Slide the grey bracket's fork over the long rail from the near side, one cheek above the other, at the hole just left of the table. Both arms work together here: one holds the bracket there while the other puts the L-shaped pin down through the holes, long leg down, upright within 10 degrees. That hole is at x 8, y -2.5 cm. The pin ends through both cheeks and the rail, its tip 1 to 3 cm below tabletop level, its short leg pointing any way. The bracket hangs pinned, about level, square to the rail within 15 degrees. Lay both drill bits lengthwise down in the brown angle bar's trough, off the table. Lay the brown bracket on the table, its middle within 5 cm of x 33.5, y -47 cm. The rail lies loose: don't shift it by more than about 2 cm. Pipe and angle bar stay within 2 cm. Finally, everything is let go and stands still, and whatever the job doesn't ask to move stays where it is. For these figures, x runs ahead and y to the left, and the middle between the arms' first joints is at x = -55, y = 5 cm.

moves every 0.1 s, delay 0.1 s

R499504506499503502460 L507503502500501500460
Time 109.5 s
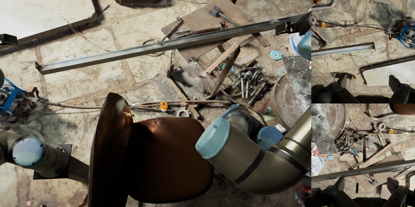C566 R625682403498589545400498498087 L356681391499588548400502495087

R499507511498506504460 L515505503500502500460
R498514520497511508460 L522508505499503500460
R498516524496513509460 L522508505499504501460
R496521533495518512474 L537514509499506501468
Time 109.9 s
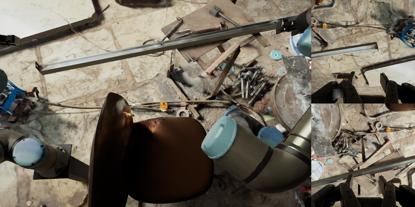C566 R624686409495590542401490510047 L363683392500588547400501498044

R496525538493520514484 L552520512498508501480
R495527542493522516493 L569525516498510501493
R496527541493522515500 L573527517497511502500
R495526541494522515500 L576528517498512502500
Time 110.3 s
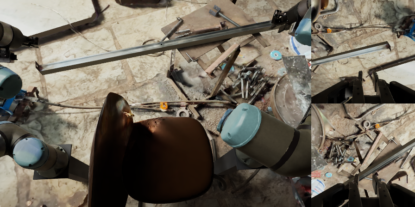C566 R623695423489593536410475537031 L385691397504589545400500510024

R495526541493522515500 L575528517498512501500
R495526542493522516500 L575528517498512501500
R495526542493522515500 L575528517497511502500
R495526542494522515500 L576528517497511502500
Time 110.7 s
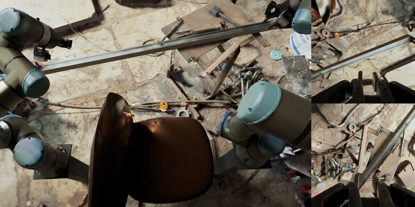C566 R621705438481593532431464562031 L412702404509591541403498524024

R495526541494522515500 L576527517498511501500
R495526541493522516500 L576527517498512501500
R495526541493521516500 L576527517498512501500
R494527542493521515500 L576527517497512502500
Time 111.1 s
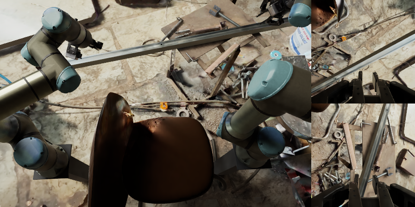C566 R619715453472591531459460582031 L439712410513592537408498538024

R495527542494522515500 L576527517497512501500
R494527542493522515500 L576527517498512501500
R495526542493522516500 L576527517498512501500
R494526542493522515500 L576527516498511502500
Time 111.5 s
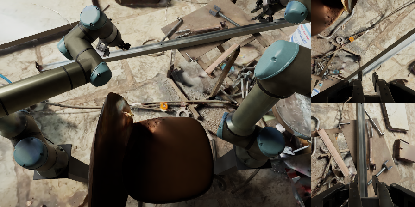C566 R617725468463587532491463592031 L467722417517593532414498552024

R495526542494522515500 L576527517497511502500
R495527542494522515500 L576528517498511501500
R495527542493522516500 L576528517498512501500
R495527542493522516500 L576528516498512501500
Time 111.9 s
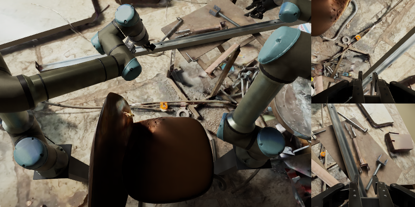C566 R615734483457582536524472593031 L494732424519595527423498563024

R495526542493522516500 L576528516497512502500
R495527542493521515500 L575529516497512502500
R495527542493521515500 L575529517497512502500
R494531539494520513500 L574531517498511501500
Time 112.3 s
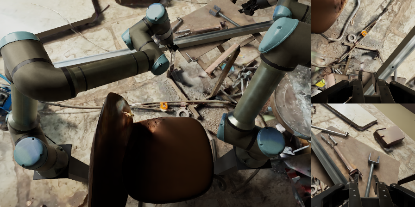C566 R614744499452577541553488584031 L522742430521596520433499574024

R493533536495518513500 L573532516498511501500
R490539529496513509500 L562535514498509501500
R490543524497508506500 L552536512498508501500
R490540515499503502500 L535543510499505501500
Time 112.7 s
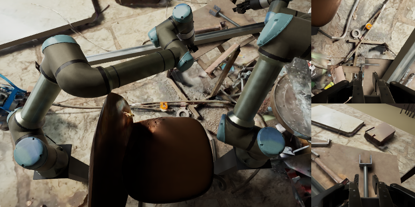C566 R611757510451574546568499573031 L545753436522596515442500582024

R492534510 L526547508500503501500
R495519504 L514545506
R497509502 L510537505
L505521502
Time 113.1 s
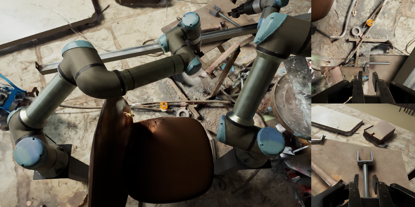C566 R609766512450573547569500573031 L552769439521597515445499583024

L503509501
hold
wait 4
R500512501506499499500
R499523502512498497500
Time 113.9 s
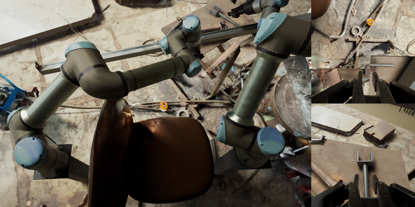C566 R609766513451573548568499573031 L553771439521597515445499583024

R499529502512497497500 L502508501
R501526502508498498500 L505515503
R502523501503499500500 L506519504
R502522501 L506518504
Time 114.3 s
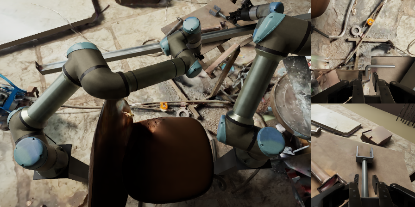C566 R608775514451568555566488574031 L554774439521597515445499583024

R502514500 L504516503
R502507501 L504515503
L502510502
L502507502
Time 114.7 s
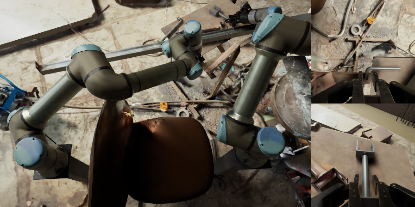C566 R609780514451568555566488574031 L556781440521597515445499583024

L500503501
L500502501
R500500500500500500469 L500500500500499500476
R500500500500500500469 L500500501500499499476
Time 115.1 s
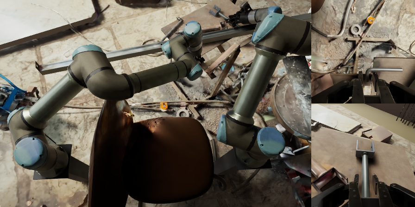C566 R609780514451568555566488574030 L556782441521597515445499583023

R500500500500500500470 L500500501500500500477
R500500500500500500483 L499500500500500500492
R500500500500500500483 L498500500499500500493
R500500500500500500483 L499500500500500500493
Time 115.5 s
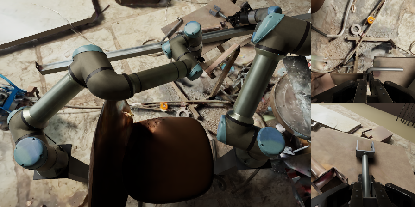C566 R609780514451568555566488574017 L556782441521597515444500583007

L499500500500500500493
hold
hold
hold
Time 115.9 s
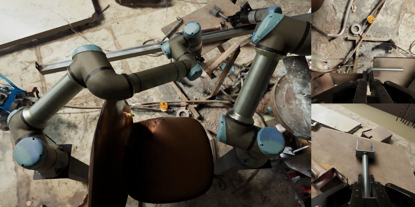C566 R609780514451568555566488574017 L556782441522596515444500583007

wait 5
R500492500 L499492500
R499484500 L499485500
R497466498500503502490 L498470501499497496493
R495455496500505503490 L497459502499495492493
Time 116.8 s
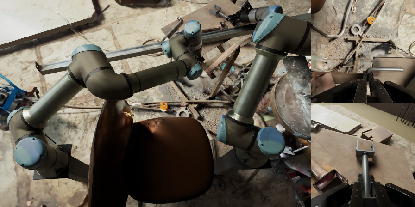C566 R609777514451568555567489574017 L555779441521597515444500583007

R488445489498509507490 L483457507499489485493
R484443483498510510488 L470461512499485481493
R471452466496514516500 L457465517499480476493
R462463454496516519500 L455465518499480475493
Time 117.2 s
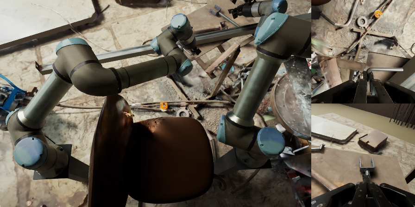C566 R604757508450563560577499564000 L547764444540590519432515571007

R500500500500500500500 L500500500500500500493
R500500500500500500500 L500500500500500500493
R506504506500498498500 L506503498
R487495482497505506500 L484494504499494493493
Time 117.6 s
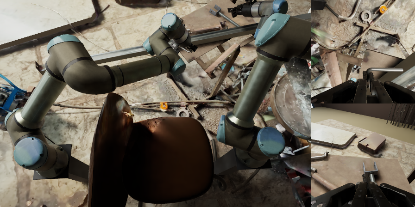C566 R600755502450561561580506560000 L542762445545586522428521566007

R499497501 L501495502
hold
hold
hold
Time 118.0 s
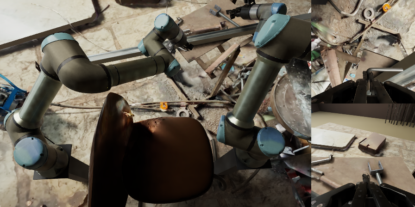C566 R599754502450561561580506560000 L542761446546586522428522566007

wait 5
R505507506501498497531
R511515512502495493531
R517526520503491489530
R520531523503490487518
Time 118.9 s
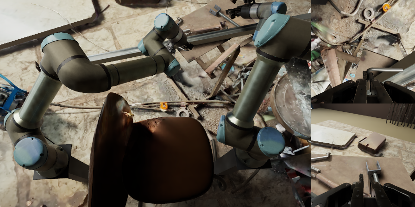C566 R602757505451563560578500563018 L542761446546586522428522566007

R518528521503491489507
R515523516502493491500
R508514508501496496500
R504508504
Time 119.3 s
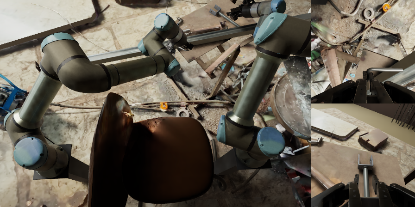C566 R608766513453567557569487571031 L542761446546586522428522566007

R501503500
R501502500
R501502499
R501502499
R500502500
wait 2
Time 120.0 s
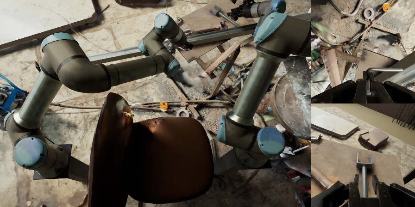C566 R608767513453567557569488571031 L542761446546586522428522566006

hold
hold
R501511501
R502522502
R502527503
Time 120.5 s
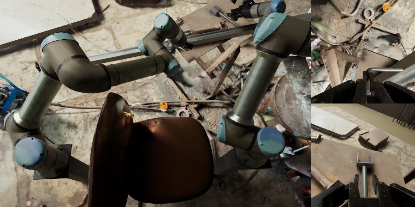C566 R608770513453567557569488571031 L542761446546586522428522566006

R503523503
R502520502
R502520502
R502513501
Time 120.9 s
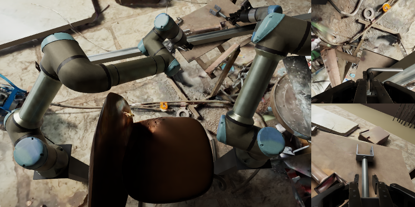C566 R609778514453567557569488571031 L542761446546586522428522566006

R502507501
R501502501
R500502501
hold
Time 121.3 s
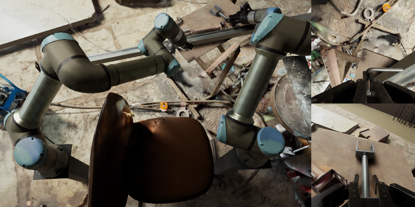C566 R609780514453567557569488571031 L542761446546586522428522566006

hold
R500500500500500500469
R500500500500500500469
R500500500500500500470
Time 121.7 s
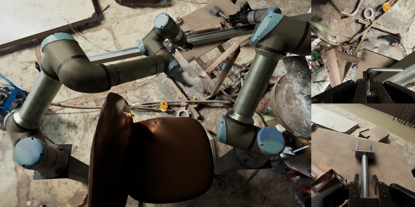C566 R609780514453567557569488571017 L542761446546586522428522566006

R500500500500500500483
R500500500500500500483
R500500500500500500483
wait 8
R500492499 L494496502500497497493
R499484499 L488492504500494493493
R497466497500503502490 L476484508499488485493
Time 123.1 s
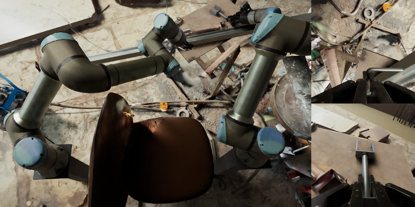C566 R609779514453567557569488571017 L541761446547585522427523565006

R496455496500505504490 L469478511499484480493
R489444489499509508490 L461473514499481476493
R484441483498510510490 L460471515499480475493
R471451467497513516490 L459471515499480474493
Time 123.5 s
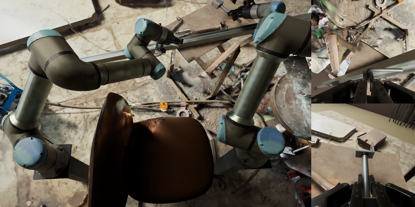C566 R606761510453564560576496564017 L528752451563569535424546547006

R462463455497515520490 L459471515498479474493
R454478444496516523490 L458471515498479475493
R453482442496517523490 L458470516498479475493
R452488440495516524490 L461474515499480475493
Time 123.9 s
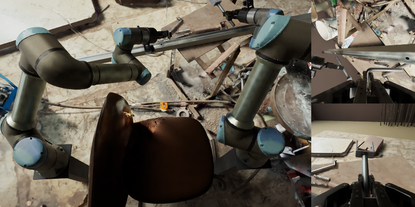C566 R591751492450555567585520548017 L513742456571548552433570527006

R451488440495515525490 L465477514499480474493
R452489440494513525490 L475486511499480475493
R452490440494511525490 L483493508498481476493
R451492440493509526490 L493499505498482478493
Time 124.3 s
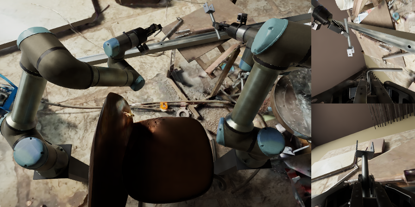C566 R574748470447544572581550530017 L502735461567525570455588511006

R451493440492506527490 L496502504498483478493
R451495439491504529490 L500505503499483478493
R451497439490502529490 L502506503499483478493
R451498439490501530490 L503507503499483479493
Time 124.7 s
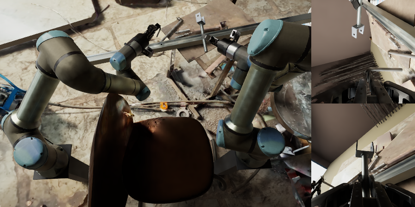C566 R556746448438531572560578518017 L501736463555509583480598503006

R451498439490500530490 L503507502498483480493
R451504446491499527490 L502512501499488486493
R450509452491499524490 L502517500499493491493
R453520469493498518490 L501514500500498497493
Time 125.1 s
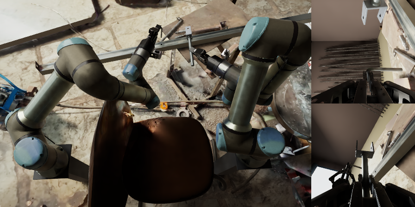C566 R538747427429516568529595508017 L502740464541501591499600500006

R457526481494497514490 L502506499
R460533494496495509490
R461535497497495507490
R469532499498497505490
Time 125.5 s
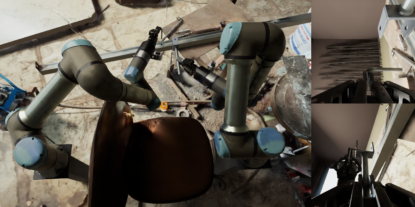C566 R523758422424510564515599502017 L502741464541500591500600500006

R476527499499498503490
R484523499
R487522499
R494514499
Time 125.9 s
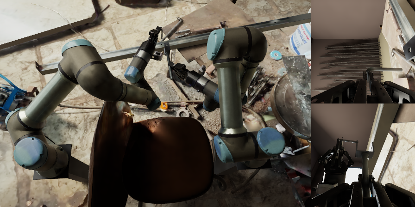C566 R516767422422508562512599502017 L502741463541500591500600500006

R498505500
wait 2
R498505501 L500504500
R496510502 L500508500
R493517502 L499511500
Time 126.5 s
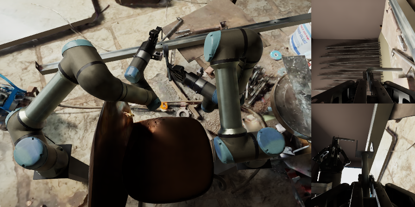C566 R514770422422508562512599502017 L502743463541500591500600500006

R493519502 L499511500501500500493
R493519501 L499510500
R495516501 L500510501
R496510501 L500510501501500500493
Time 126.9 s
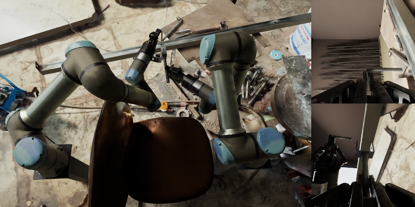C566 R512777423422508562512599502017 L502746463541500591500600500006

R498505502 L500511501
R498501503 L499511500
R499501504 L499511500501500500493
R499501505 L499507500
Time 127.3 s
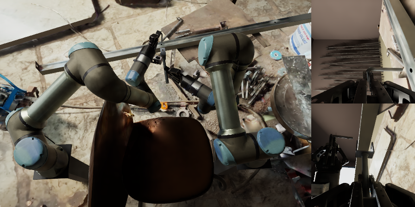C566 R511778424422508562512599502017 L502750463541499591500600502006

R500500506 L499503501
R499500507
R499499507
R499498505
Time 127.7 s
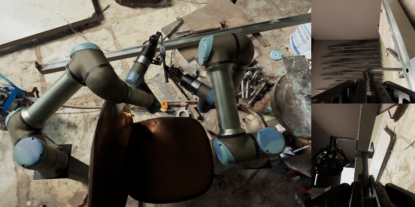C566 R511779426422509562512599501017 L502751463541498591500600502006

R500498502
R500498501
hold
hold
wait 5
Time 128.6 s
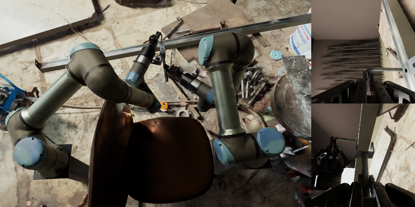C566 R511778426422508562512599502017 L502751464541498591500600502006

hold
L500499501
R499499501 L500499503
L499499505
L499499506
R500501501 L500500503
R500501502
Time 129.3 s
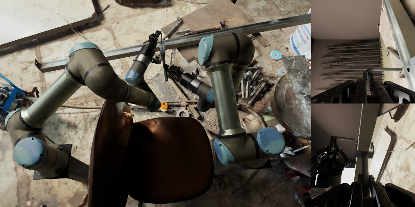C566 R511778427422508562512599502017 L502750465541498591500600502006

R500500503
R500501503
R500500502
hold
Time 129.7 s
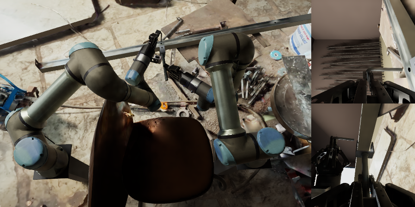C566 R511778428422508563512599502017 L502751465541498591500600502006

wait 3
R499500503
R499500505
R499499509
R499499510
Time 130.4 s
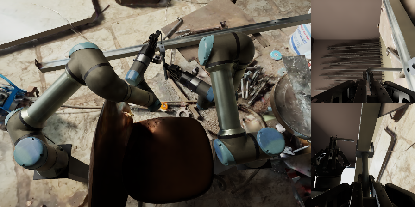C566 R510778429422509562512599501017 L502751465541498591500600502006

R498499512
R498500511
R498500511
R499500510
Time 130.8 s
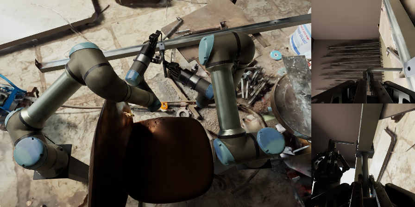C566 R510778433422509562512599501017 L502751465541498591500600502006

R499499508
R500499506
R500499503
hold
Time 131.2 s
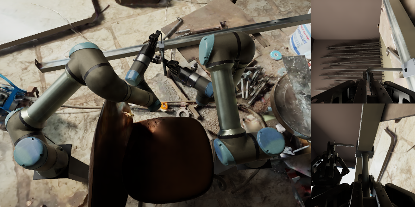C566 R509778435422509562512599501017 L502751465541498591500600502006

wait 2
L500501500500500501493
L500502500
L500503500
L499503500
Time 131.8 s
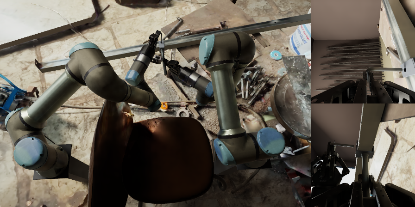C566 R509778436422508562512599502017 L502751465541498591499600502006

L499503500
L500503500
L500504500
L500503500
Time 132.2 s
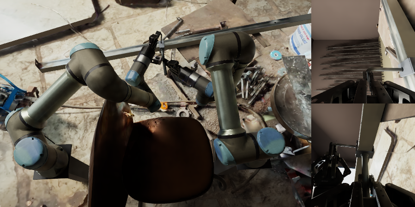C566 R509778436422508562512599502017 L502753465541499591499600502006

L500503500
L500503500
L500504500
L500504500
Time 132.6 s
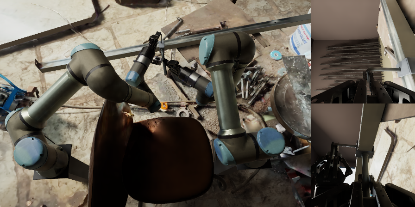C566 R509778436422508562512599502017 L502754465541499591499600502006

L500505500
L500507500
L499508500
L500508500
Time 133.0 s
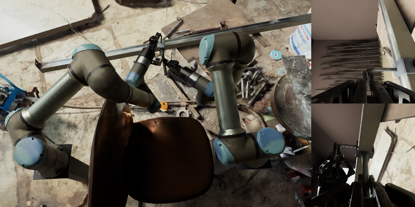C566 R509778436422508562512599502017 L502756465541499591499600502006

L500506500499500501493
L500505500498500502493
L499504500495500505493
L500501500493500506493
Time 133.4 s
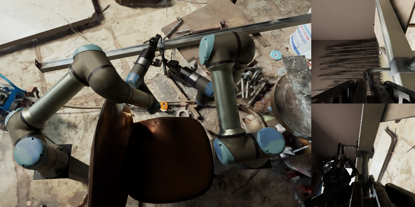C566 R509778436422508562512599502017 L502759465541502591496600500006

L500500500492500507493
L499500500492500506493
L499501500492500507493
L499502500492500507493
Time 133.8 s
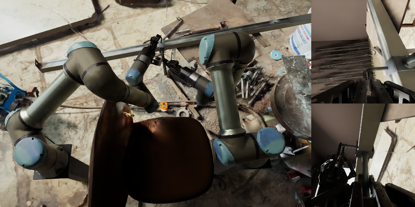C566 R509778436422508562512599502017 L502760465540515590487599489007

L499502501492500507493
L499502501491500506493
L499502501491500507493
L498502501492499507493
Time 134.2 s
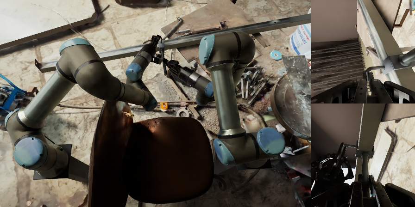C566 R509778436422508562512599502017 L502761465539529588479595478007

L498503500493499507493
L498503501493499506493
L498503500493500505493
L499503501494500505493
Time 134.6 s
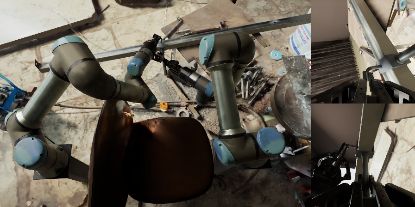C566 R509778436422508562512599502017 L502762465535539585472591470007

L498503500496500503493
L499502500
R499500500 L498502500502500498492
L498501500504500497492
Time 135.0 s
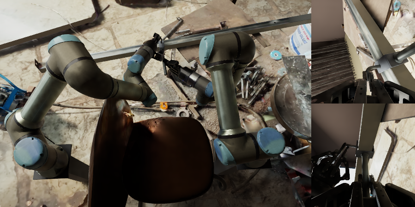C566 R509778436422508562512599502017 L502762465535542584470590467007

L498501500506500496492
R499500499 L499501499505500496492
L500501499504500497492
L500500500
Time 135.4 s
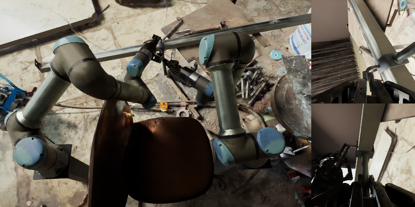C566 R509778436422508562512599502017 L501763465536535586474593473007

hold
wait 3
L499501500500500499493
R499500499 L498501500500500497493
L498501500500500496493
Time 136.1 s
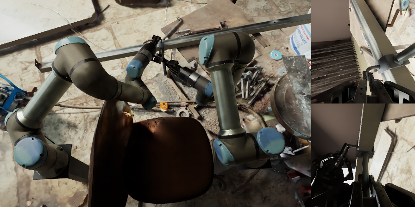C566 R509778436422508562512599502017 L501763465537534587475593474007

L498502500500500497493
L498503500500500498493
L497504500500500497493
L498504500
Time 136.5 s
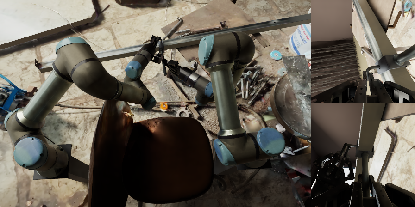C566 R509778435422508562512599502017 L501763465538532587480594474007

R501500500 L498505500
R500500500 L499504500
L499503500
L499503501
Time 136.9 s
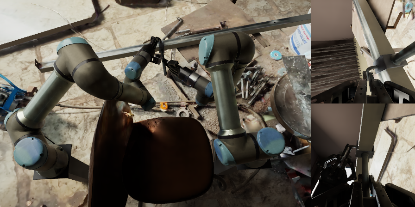C566 R509778435422508562512599502017 L501765465539532587481595474007

R499500501 L499503501
R499500501 L499502501
R498500502 L499501500
hold
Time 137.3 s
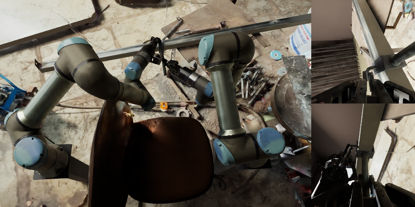C566 R509778436422508562512599502017 L501766465539532587481595474007

hold
R501500499 L499500500500500500514
L499500499500500500507
L498498498500500500507
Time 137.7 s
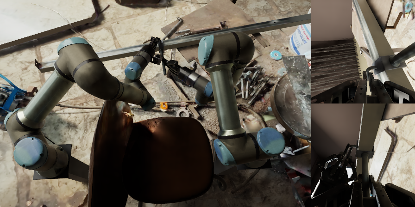C566 R509778436422508562512599502017 L501766465539532587481595474011

L498497496
L498494494
L498494492
L498493491
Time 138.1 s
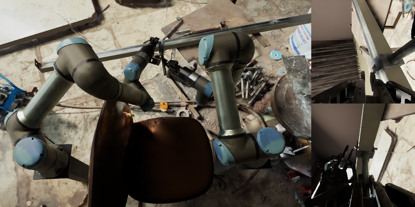C566 R509778436422508562512599502017 L499765463539532587481595474014

L497492491
L499493494
L500496497
L502498499
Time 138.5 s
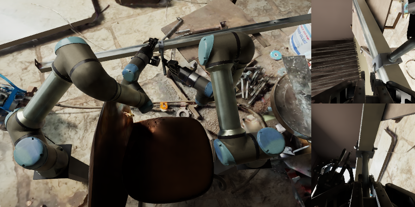C566 R509778436422508562512599502017 L498764461539532587481595474014

L501498499
L501498499
L501498500
L501499500
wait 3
L498491494
R500500499 L495482489
R500500498 L492474485500500501540
R501500497 L490472485500500501540
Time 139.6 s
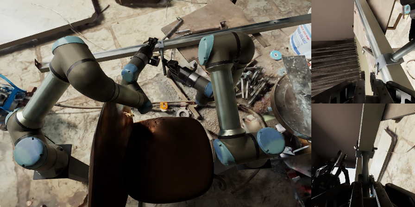C566 R509778435422508562512599502017 L497758458539532587481595474015

R501500497 L487465485500500500540
R501501496 L483459484500500500540
R500501496 L482455484500500500540
R500501496 L482455484500500500536
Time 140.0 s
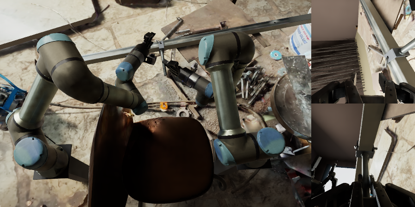C566 R509778434422508562512599502017 L492744452539532586480595474062

R500501498 L482456485500500500525
L482457485500500500513
L485466487
L489474490
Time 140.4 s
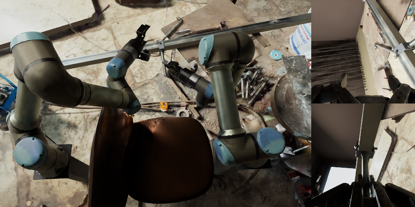C566 R509778434422508562512599502017 L486728446539531586481595474087

L494488495
L497495498
hold
hold
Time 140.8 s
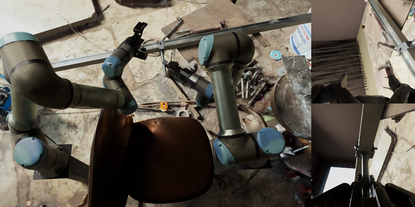C566 R509778434422508562512599502017 L485725445539531586481595474087

R500502500
R500504500
R500503500499500501533
R500502500499500501533
R502501499499500501533
R504501499500500500524
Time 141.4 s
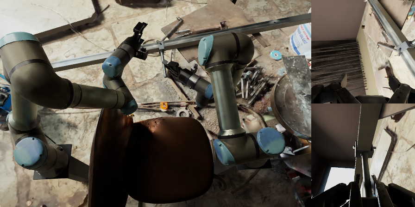C566 R509779433422508562511599501037 L484725445539532586480595474087

R513500495500500500512
R521500491
R524495489495502497500
R522489491491503495500
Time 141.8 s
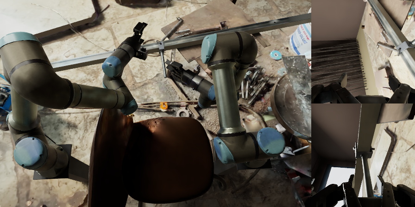C566 R515779431423509563512599500050 L484725445539532586480595474087

R514477495484506491500
R509470500481508488500
R504468506478509486471
R504472512479509486471
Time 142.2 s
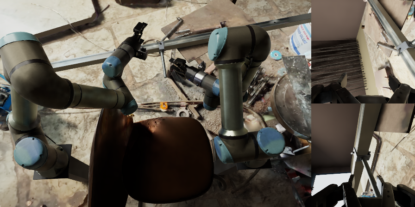C566 R519770430432535564525594476049 L484725445539532586480595474087

R505477521479509487472
R506480526479509488487
R508482533479509488500
R509483535479509488500
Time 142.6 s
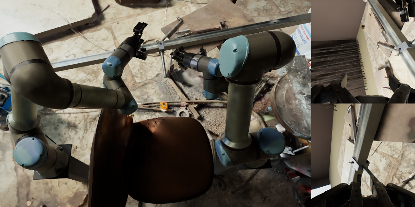C566 R521763439446562558535578448021 L484725445539532586480595474087

R509484539479509487500
R510484541478509487500
R510485545477510486500
R511485546476510485500
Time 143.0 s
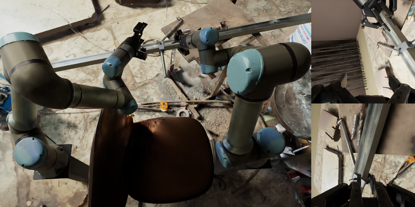C566 R525758454465584542539554425021 L484725445539532586480595474087

R510491549476510485500
R511497550476510485500
R510506550478510487500
R510511547480509488500
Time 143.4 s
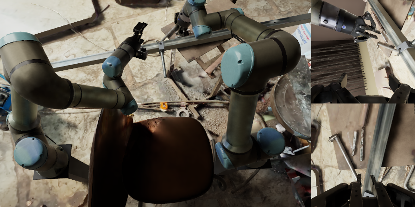C566 R528756472487598517536521409021 L484725445539532586480595474087

R508519544483507490500
R509521544485506491500
R507520536488505493500
R506516529490505494500
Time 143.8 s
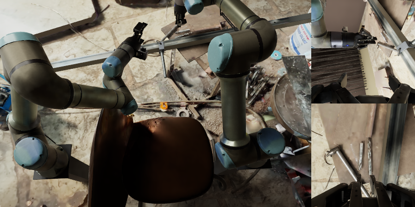C566 R531763488499600498529499404021 L484725445539532586480595474087

R504509515494503497500
R503504507498501499500
hold
hold
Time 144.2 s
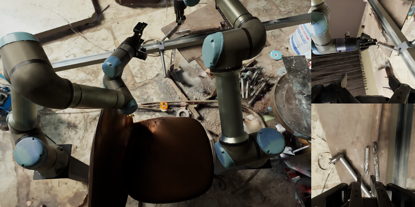C566 R531766491502600494527493404021 L484725445539532586480595474087

R500497500
R500497500
R500497500
hold
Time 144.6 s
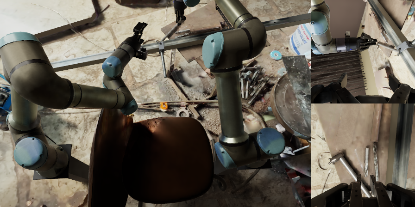C566 R531765491502600494527493404021 L484725445539532586480595474087

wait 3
R503510500499501500500
R506520499499502499500
R506530498
R504533496
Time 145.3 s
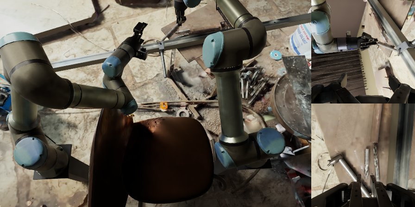C566 R533770491502600493526493404021 L484725445539532586480595474087

R502530497
R501527497
R501523498
R501521498
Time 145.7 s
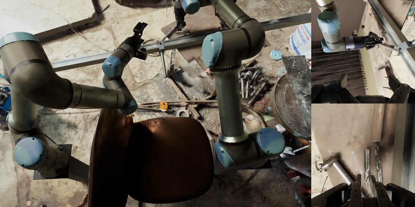C566 R533778491502600493525493404021 L484725445539532586480595474087

R501515498
R501511498
R501507499
R501506499
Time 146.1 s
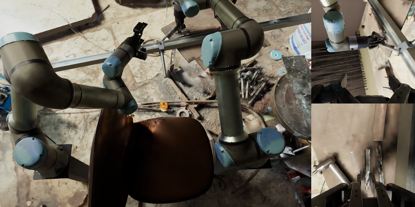C566 R533781491502600493525493404021 L484725445539532586480595474087

R501505499499500500479
R501504499499500500479
R500504499499500500479
R500504499500500500489
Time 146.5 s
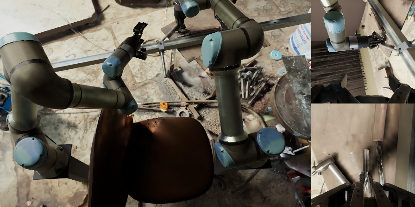C566 R533782491502600493525493404011 L484725445539532586480595474087

R500504499500500500489
R500504498500500500489
R500504498
R500504498
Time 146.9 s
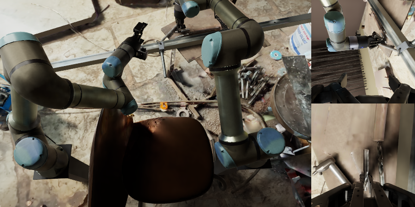C566 R533782491502600494525494403011 L484725445539532586480595474087

R500504498
R500504498
R500504498
R500504498
R500504498
R500504498
R500504498
R500504498
R500504498
R500504498
R500496499
R500488499
R500472501
R499459503500499500490
R507452490500495500490
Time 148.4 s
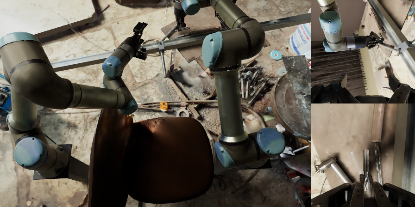C566 R533774491502600493525493404011 L484725445539532586480595474087

R516454477500491500490
R529471455500488500490
R536488446500487500490
R541499437500486500490
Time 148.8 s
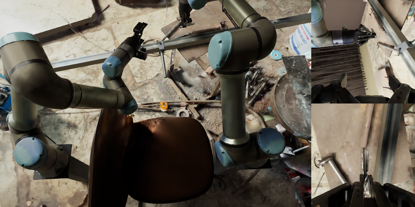C566 R542763478503600493538492408011 L484725445539532586480595474087

R541499438501485500490
R540499437501485500490
R540499437501485500490
R540499438500486500490
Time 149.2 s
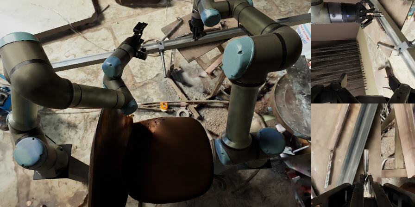C566 R557763455504600494555493416011 L484725445539532586480595474087

R540500438500486500490
R534500447500488500490
R529500455500489500490
R519499471500493500490
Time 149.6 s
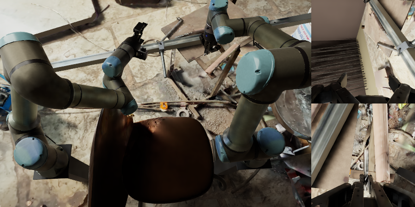C566 R570762435504600495567493426011 L484725445539532586480595474087

R514500480500495500490
R506500491
R503500496
hold
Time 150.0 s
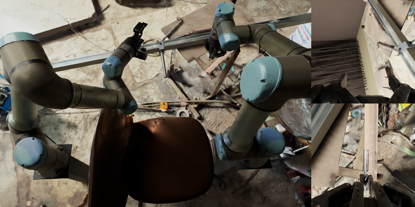C566 R573762430504600495570493429011 L484725445539532586480595474087

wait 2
R502511498
R503521497
R504531496
R504532496
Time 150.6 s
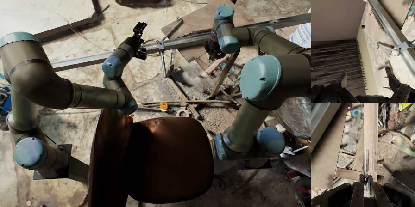C566 R574768429505600495570494429011 L484725445539532586480595474087

R504529496
R503523497
R502518498
R502516498
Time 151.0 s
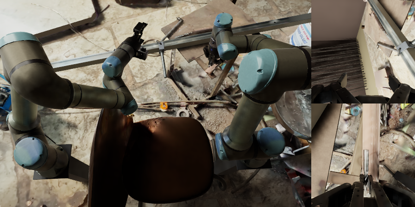C566 R575777428505600495570494429011 L484725445539532586480595474087

R502513498
R502511498
R501506499
R501503499
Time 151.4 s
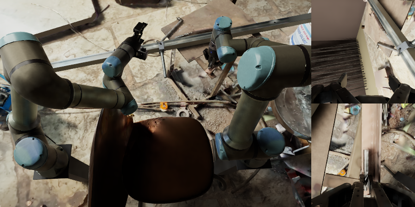C566 R575780428505600495570493429011 L484725445539532586480595474087

R500501500500500499514
R499501501500500499506
R498495501500500499506
R498489502
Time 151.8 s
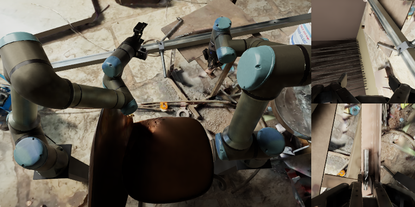C566 R575780428505600495570493429018 L484725445539532586480595474087

R497477503
R496470505
R489462515499503500508
R483459523499506500508
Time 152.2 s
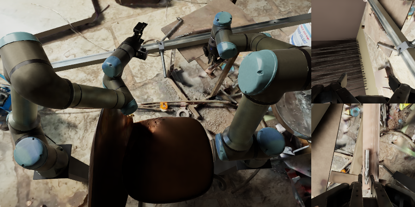C566 R574770430506600495570492429017 L484725445539532586480595474087

R472471541498510499508
R466489551498512499500
R461502560497514499500
R462502559497514499500
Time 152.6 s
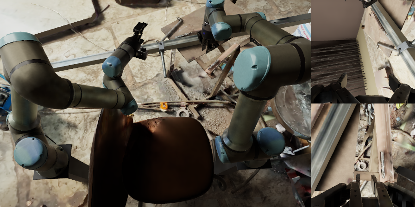C566 R562763447506600492559490420025 L484725445539532586480595474087

R462503557497514499500
R463504556498513498500
R466505550498511499500
R469505545498508499500
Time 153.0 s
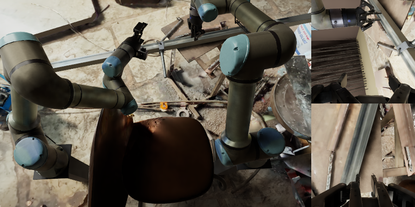C566 R549763468506599488544487411025 L484725445539532586480595474087

R473507540498507500500
R473508539499506499500
R477507532499505500500
R481506526499503500500
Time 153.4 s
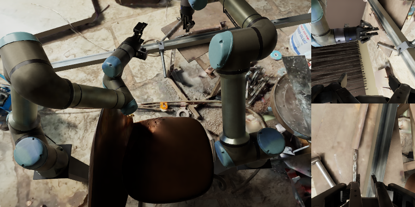C566 R539765482506599486537485408025 L484725445539532586480595474087

R490504514
R495504506
R499502499
R499502499
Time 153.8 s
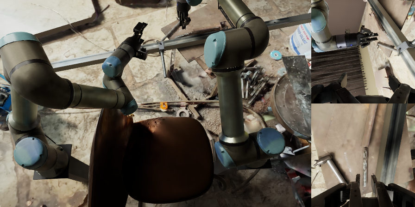C566 R537766485505599486536485408025 L484725445539532586480595474087

R499502499
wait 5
R505508500
R510517501
R511525499
R508526498500499499500
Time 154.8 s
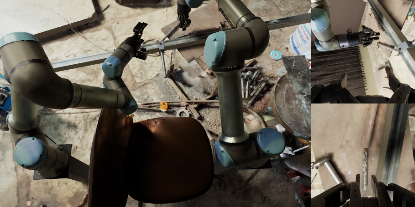C566 R539771485505599486536485408025 L484725445539532586480595474087

R504523497
R503520498
R502517498
R502516498
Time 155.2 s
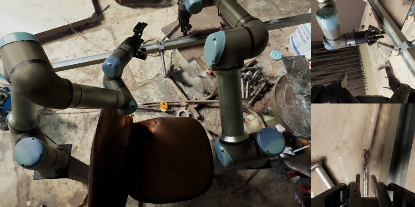C566 R540778484506599486536484408025 L484725445539532586480595474087

R501510499
R501506499
R501502500
hold
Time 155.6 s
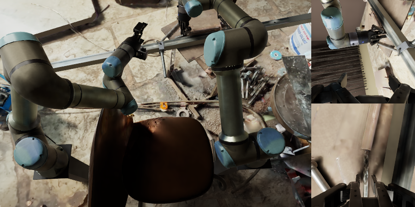C566 R540782484506599485537484408025 L484725445539532586480595474087

R501500501500500500475
R501500501500500500475
R501500501500500500475
R501499500500500500490
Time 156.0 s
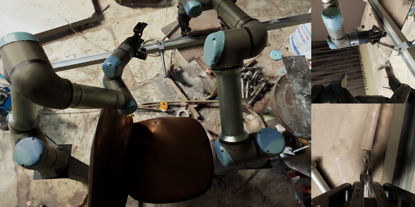C566 R540782484506599485537484408010 L484725445539532586480595474087

R501499500500500500490
R500499500500500500490
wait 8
R499492501
R497484502
R496469504
R496460505
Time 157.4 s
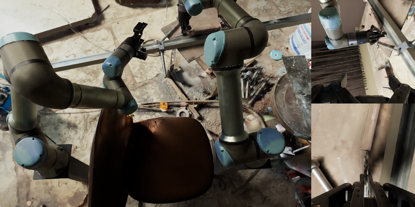C566 R540777484506599485536484408010 L484725445539532586480595474087

R511454499500496500490
R526455492500493500490
R549471479500489500490
R560488472500489500490
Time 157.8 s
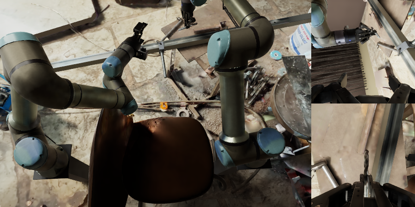C566 R547762482507599486543484411010 L484725445539532586480595474087

R568500467500488500490
R567499468500488500490
R568498467500488500490
R567498467500488500490
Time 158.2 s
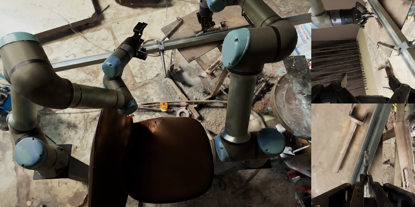C566 R572761471509599487556484419010 L484725445539532586480595474087

R567499467500488500490
R565500468500488500490
R552509474500491500490
R539518479500493500490
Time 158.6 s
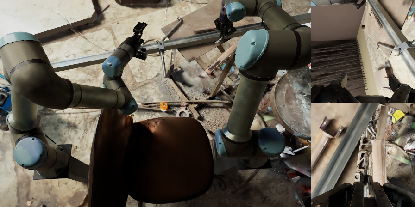C566 R596762460511599488567484428010 L484725445539532586480595474087

R521530487500497500490
R513534491
R505533496
R504530495
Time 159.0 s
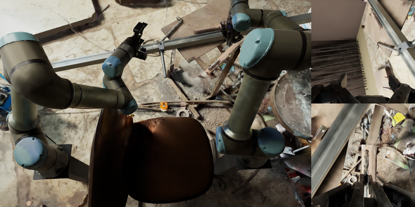C566 R602772456511599489569485429010 L484725445539532586480595474087

R503524496
R503522496
R502517497
R501513497
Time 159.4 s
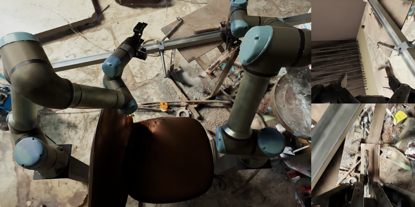C566 R603779455511599489569485429010 L484725445539532586480595474087

R500507498
R500505499
R500503499500499500514
R500503500500499500507
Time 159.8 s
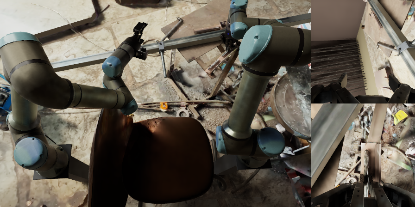C566 R603781455511599489569485429010 L484725445539532586480595474087

R498496501500500500507
R497488502
R495476504
R494468506
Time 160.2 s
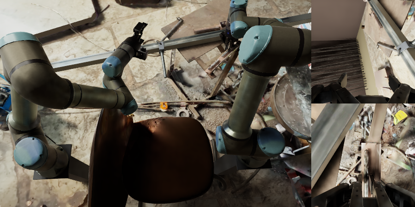C566 R602779455511599489569484429017 L484725445539532586480595474087

R488461518501506501516
R484459529502512501516
R480471543503521502515
R480488548504525502500
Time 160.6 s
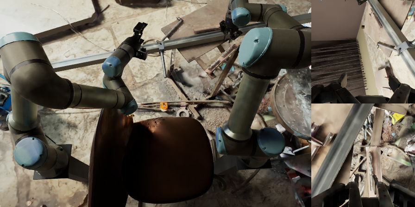C566 R597763465509599490559487421033 L484725445539532586480595474087

R478499553504527503500
R478500554504526502500
R478503551503522502500
R479505548503519502500
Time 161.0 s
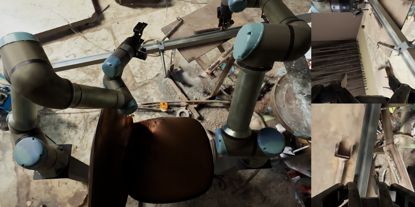C566 R590762485503600493530493405033 L484725445539532586480595474087

R482506539502513502500
R485506532501510501500
R491505517500505500500
R496503507
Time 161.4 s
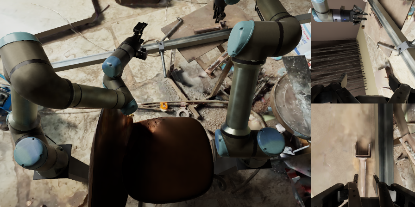C566 R585763496501600495517495402033 L484725445539532586480595474087

R499502499
R500502499
R500502499
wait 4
R500511500500499500507
R500522499500499500507
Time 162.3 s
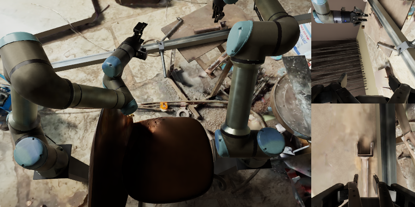C566 R584764497501600495516495401033 L484725445539532586480595474087

R500530499500499500507
R501530498
R501526499
R501521499
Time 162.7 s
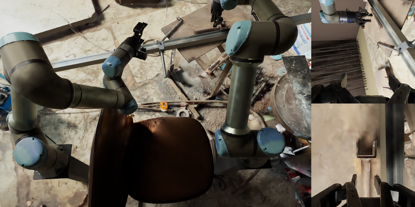C566 R584775496501600495517495402040 L484725445539532586480595474087

R501516499
R501515499
R500511499
R500507500
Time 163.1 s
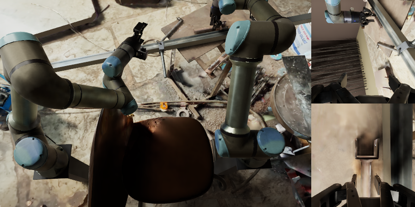C566 R584780496501600495517495402040 L484725445539532586480595474087

R500503500
R501502500
R501501500499500500460
R500501500500500500460
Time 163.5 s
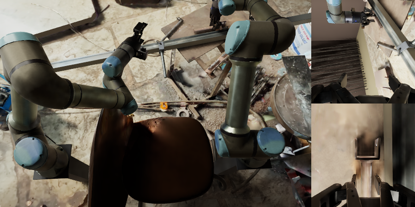C566 R584781496501600495517495402039 L484725445539532586480595474087

R500500500500500500461
R500500500500500500473
R500500499499500500473
R500500499500500500473
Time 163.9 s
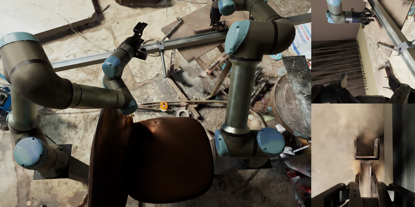C566 R584781496501600495517495402027 L484725445539532586480595474087

hold
hold
hold
hold
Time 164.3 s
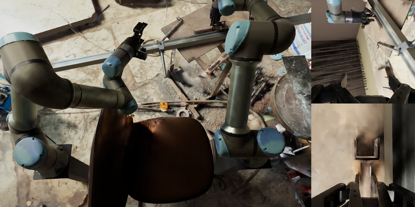C566 R584781496501600495517495402027 L484725445539532586480595474087

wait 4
R500493501
R500487502
R498480513500502500490
R496476523500505500490
R504479532500510500490
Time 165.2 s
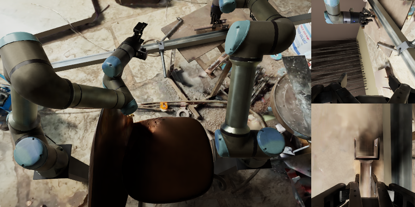C566 R584776500501600495515495401027 L484725445539532586480595474087

R514486531500513500490
R530492530500517500490
R538496528500520500490
R544499527500521500490
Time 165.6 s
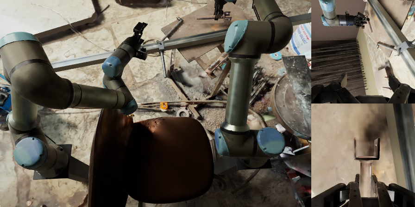C566 R592772511500600495495495400027 L484725445539532586480595474087

R543499527501521500490
R544499527501520500490
R543499527500521501490
R537502523500517501490
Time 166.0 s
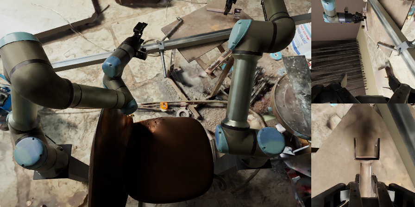C566 R608772521499600496470496405027 L484725445539532586480595474087

R529504519500514500490
R516512510500508500490
R508516505500504500490
R501518500
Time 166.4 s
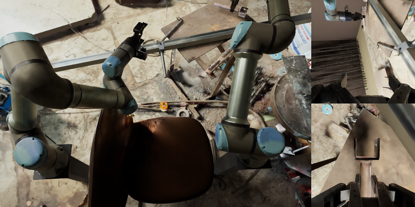C566 R616776526498600496458496410027 L484725445539532586480595474087

R500515500
R500511500
R500509500
R500505500
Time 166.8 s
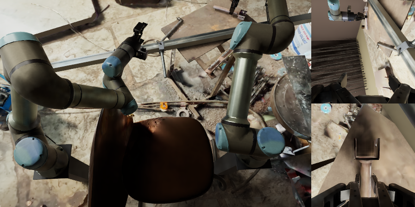C566 R616780526498600496458496410027 L484725445539532586480595474087

R500503500
R500500500500500500519
R500500500500500500519
R500500500500500500519
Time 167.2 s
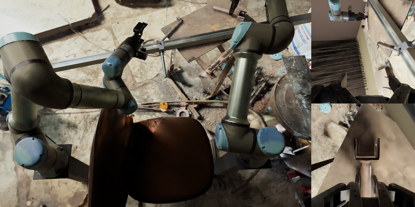C566 R616781526498600496458496410033 L484725445539532586480595474087

R500499500500500500513
hold
hold
hold
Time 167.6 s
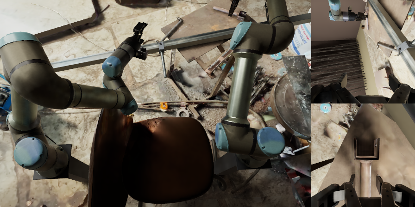C566 R616781525498600496458495410046 L484725445539532586480595474087

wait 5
R500489501
R500478501
R501467499500500500540
R501465496500500500540
R501462483500500500540
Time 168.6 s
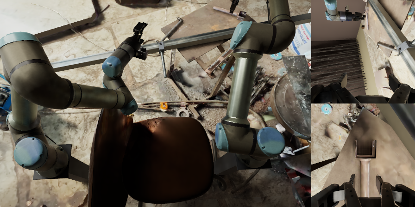C566 R616772525498600495458495410058 L484725445539532586480595474087

R501461471500500500529
R501460460500500500517
R502460459501500500505
R502462460
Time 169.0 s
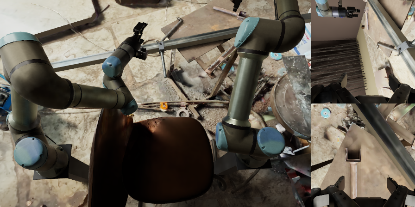C566 R616757513498600496458495410087 L484725445539532586480595474087

R501464462
R500473472
R500481479
R501491491
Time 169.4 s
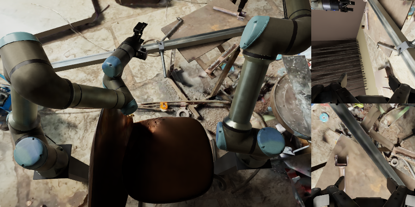C566 R617747502498600496458496410087 L484725445539532586480595474087

R500496495
hold
hold
hold
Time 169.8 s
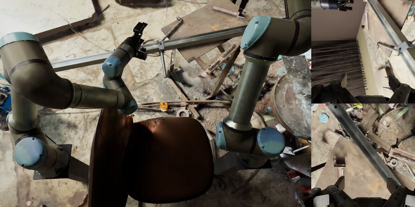C566 R617746501498600496458496410087 L484725445539532586480595474087

hold
hold
hold
hold
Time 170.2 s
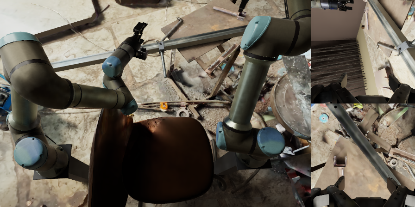C566 R617746501498600496458496410087 L484725445539532586480595474087

hold
hold
hold
hold
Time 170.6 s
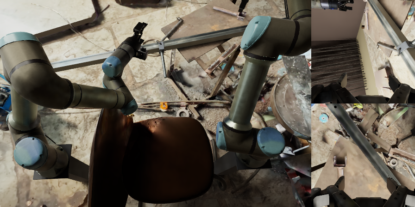C566 R617746501498600496458496410087 L484725445539532586480595474087

hold
hold
hold
hold
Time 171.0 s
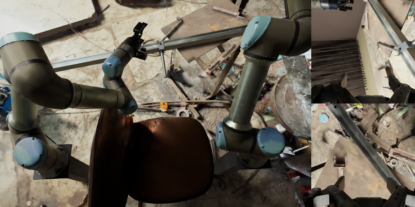C566 R617746501498600496458496410087 L484725445539532586480595474087

done
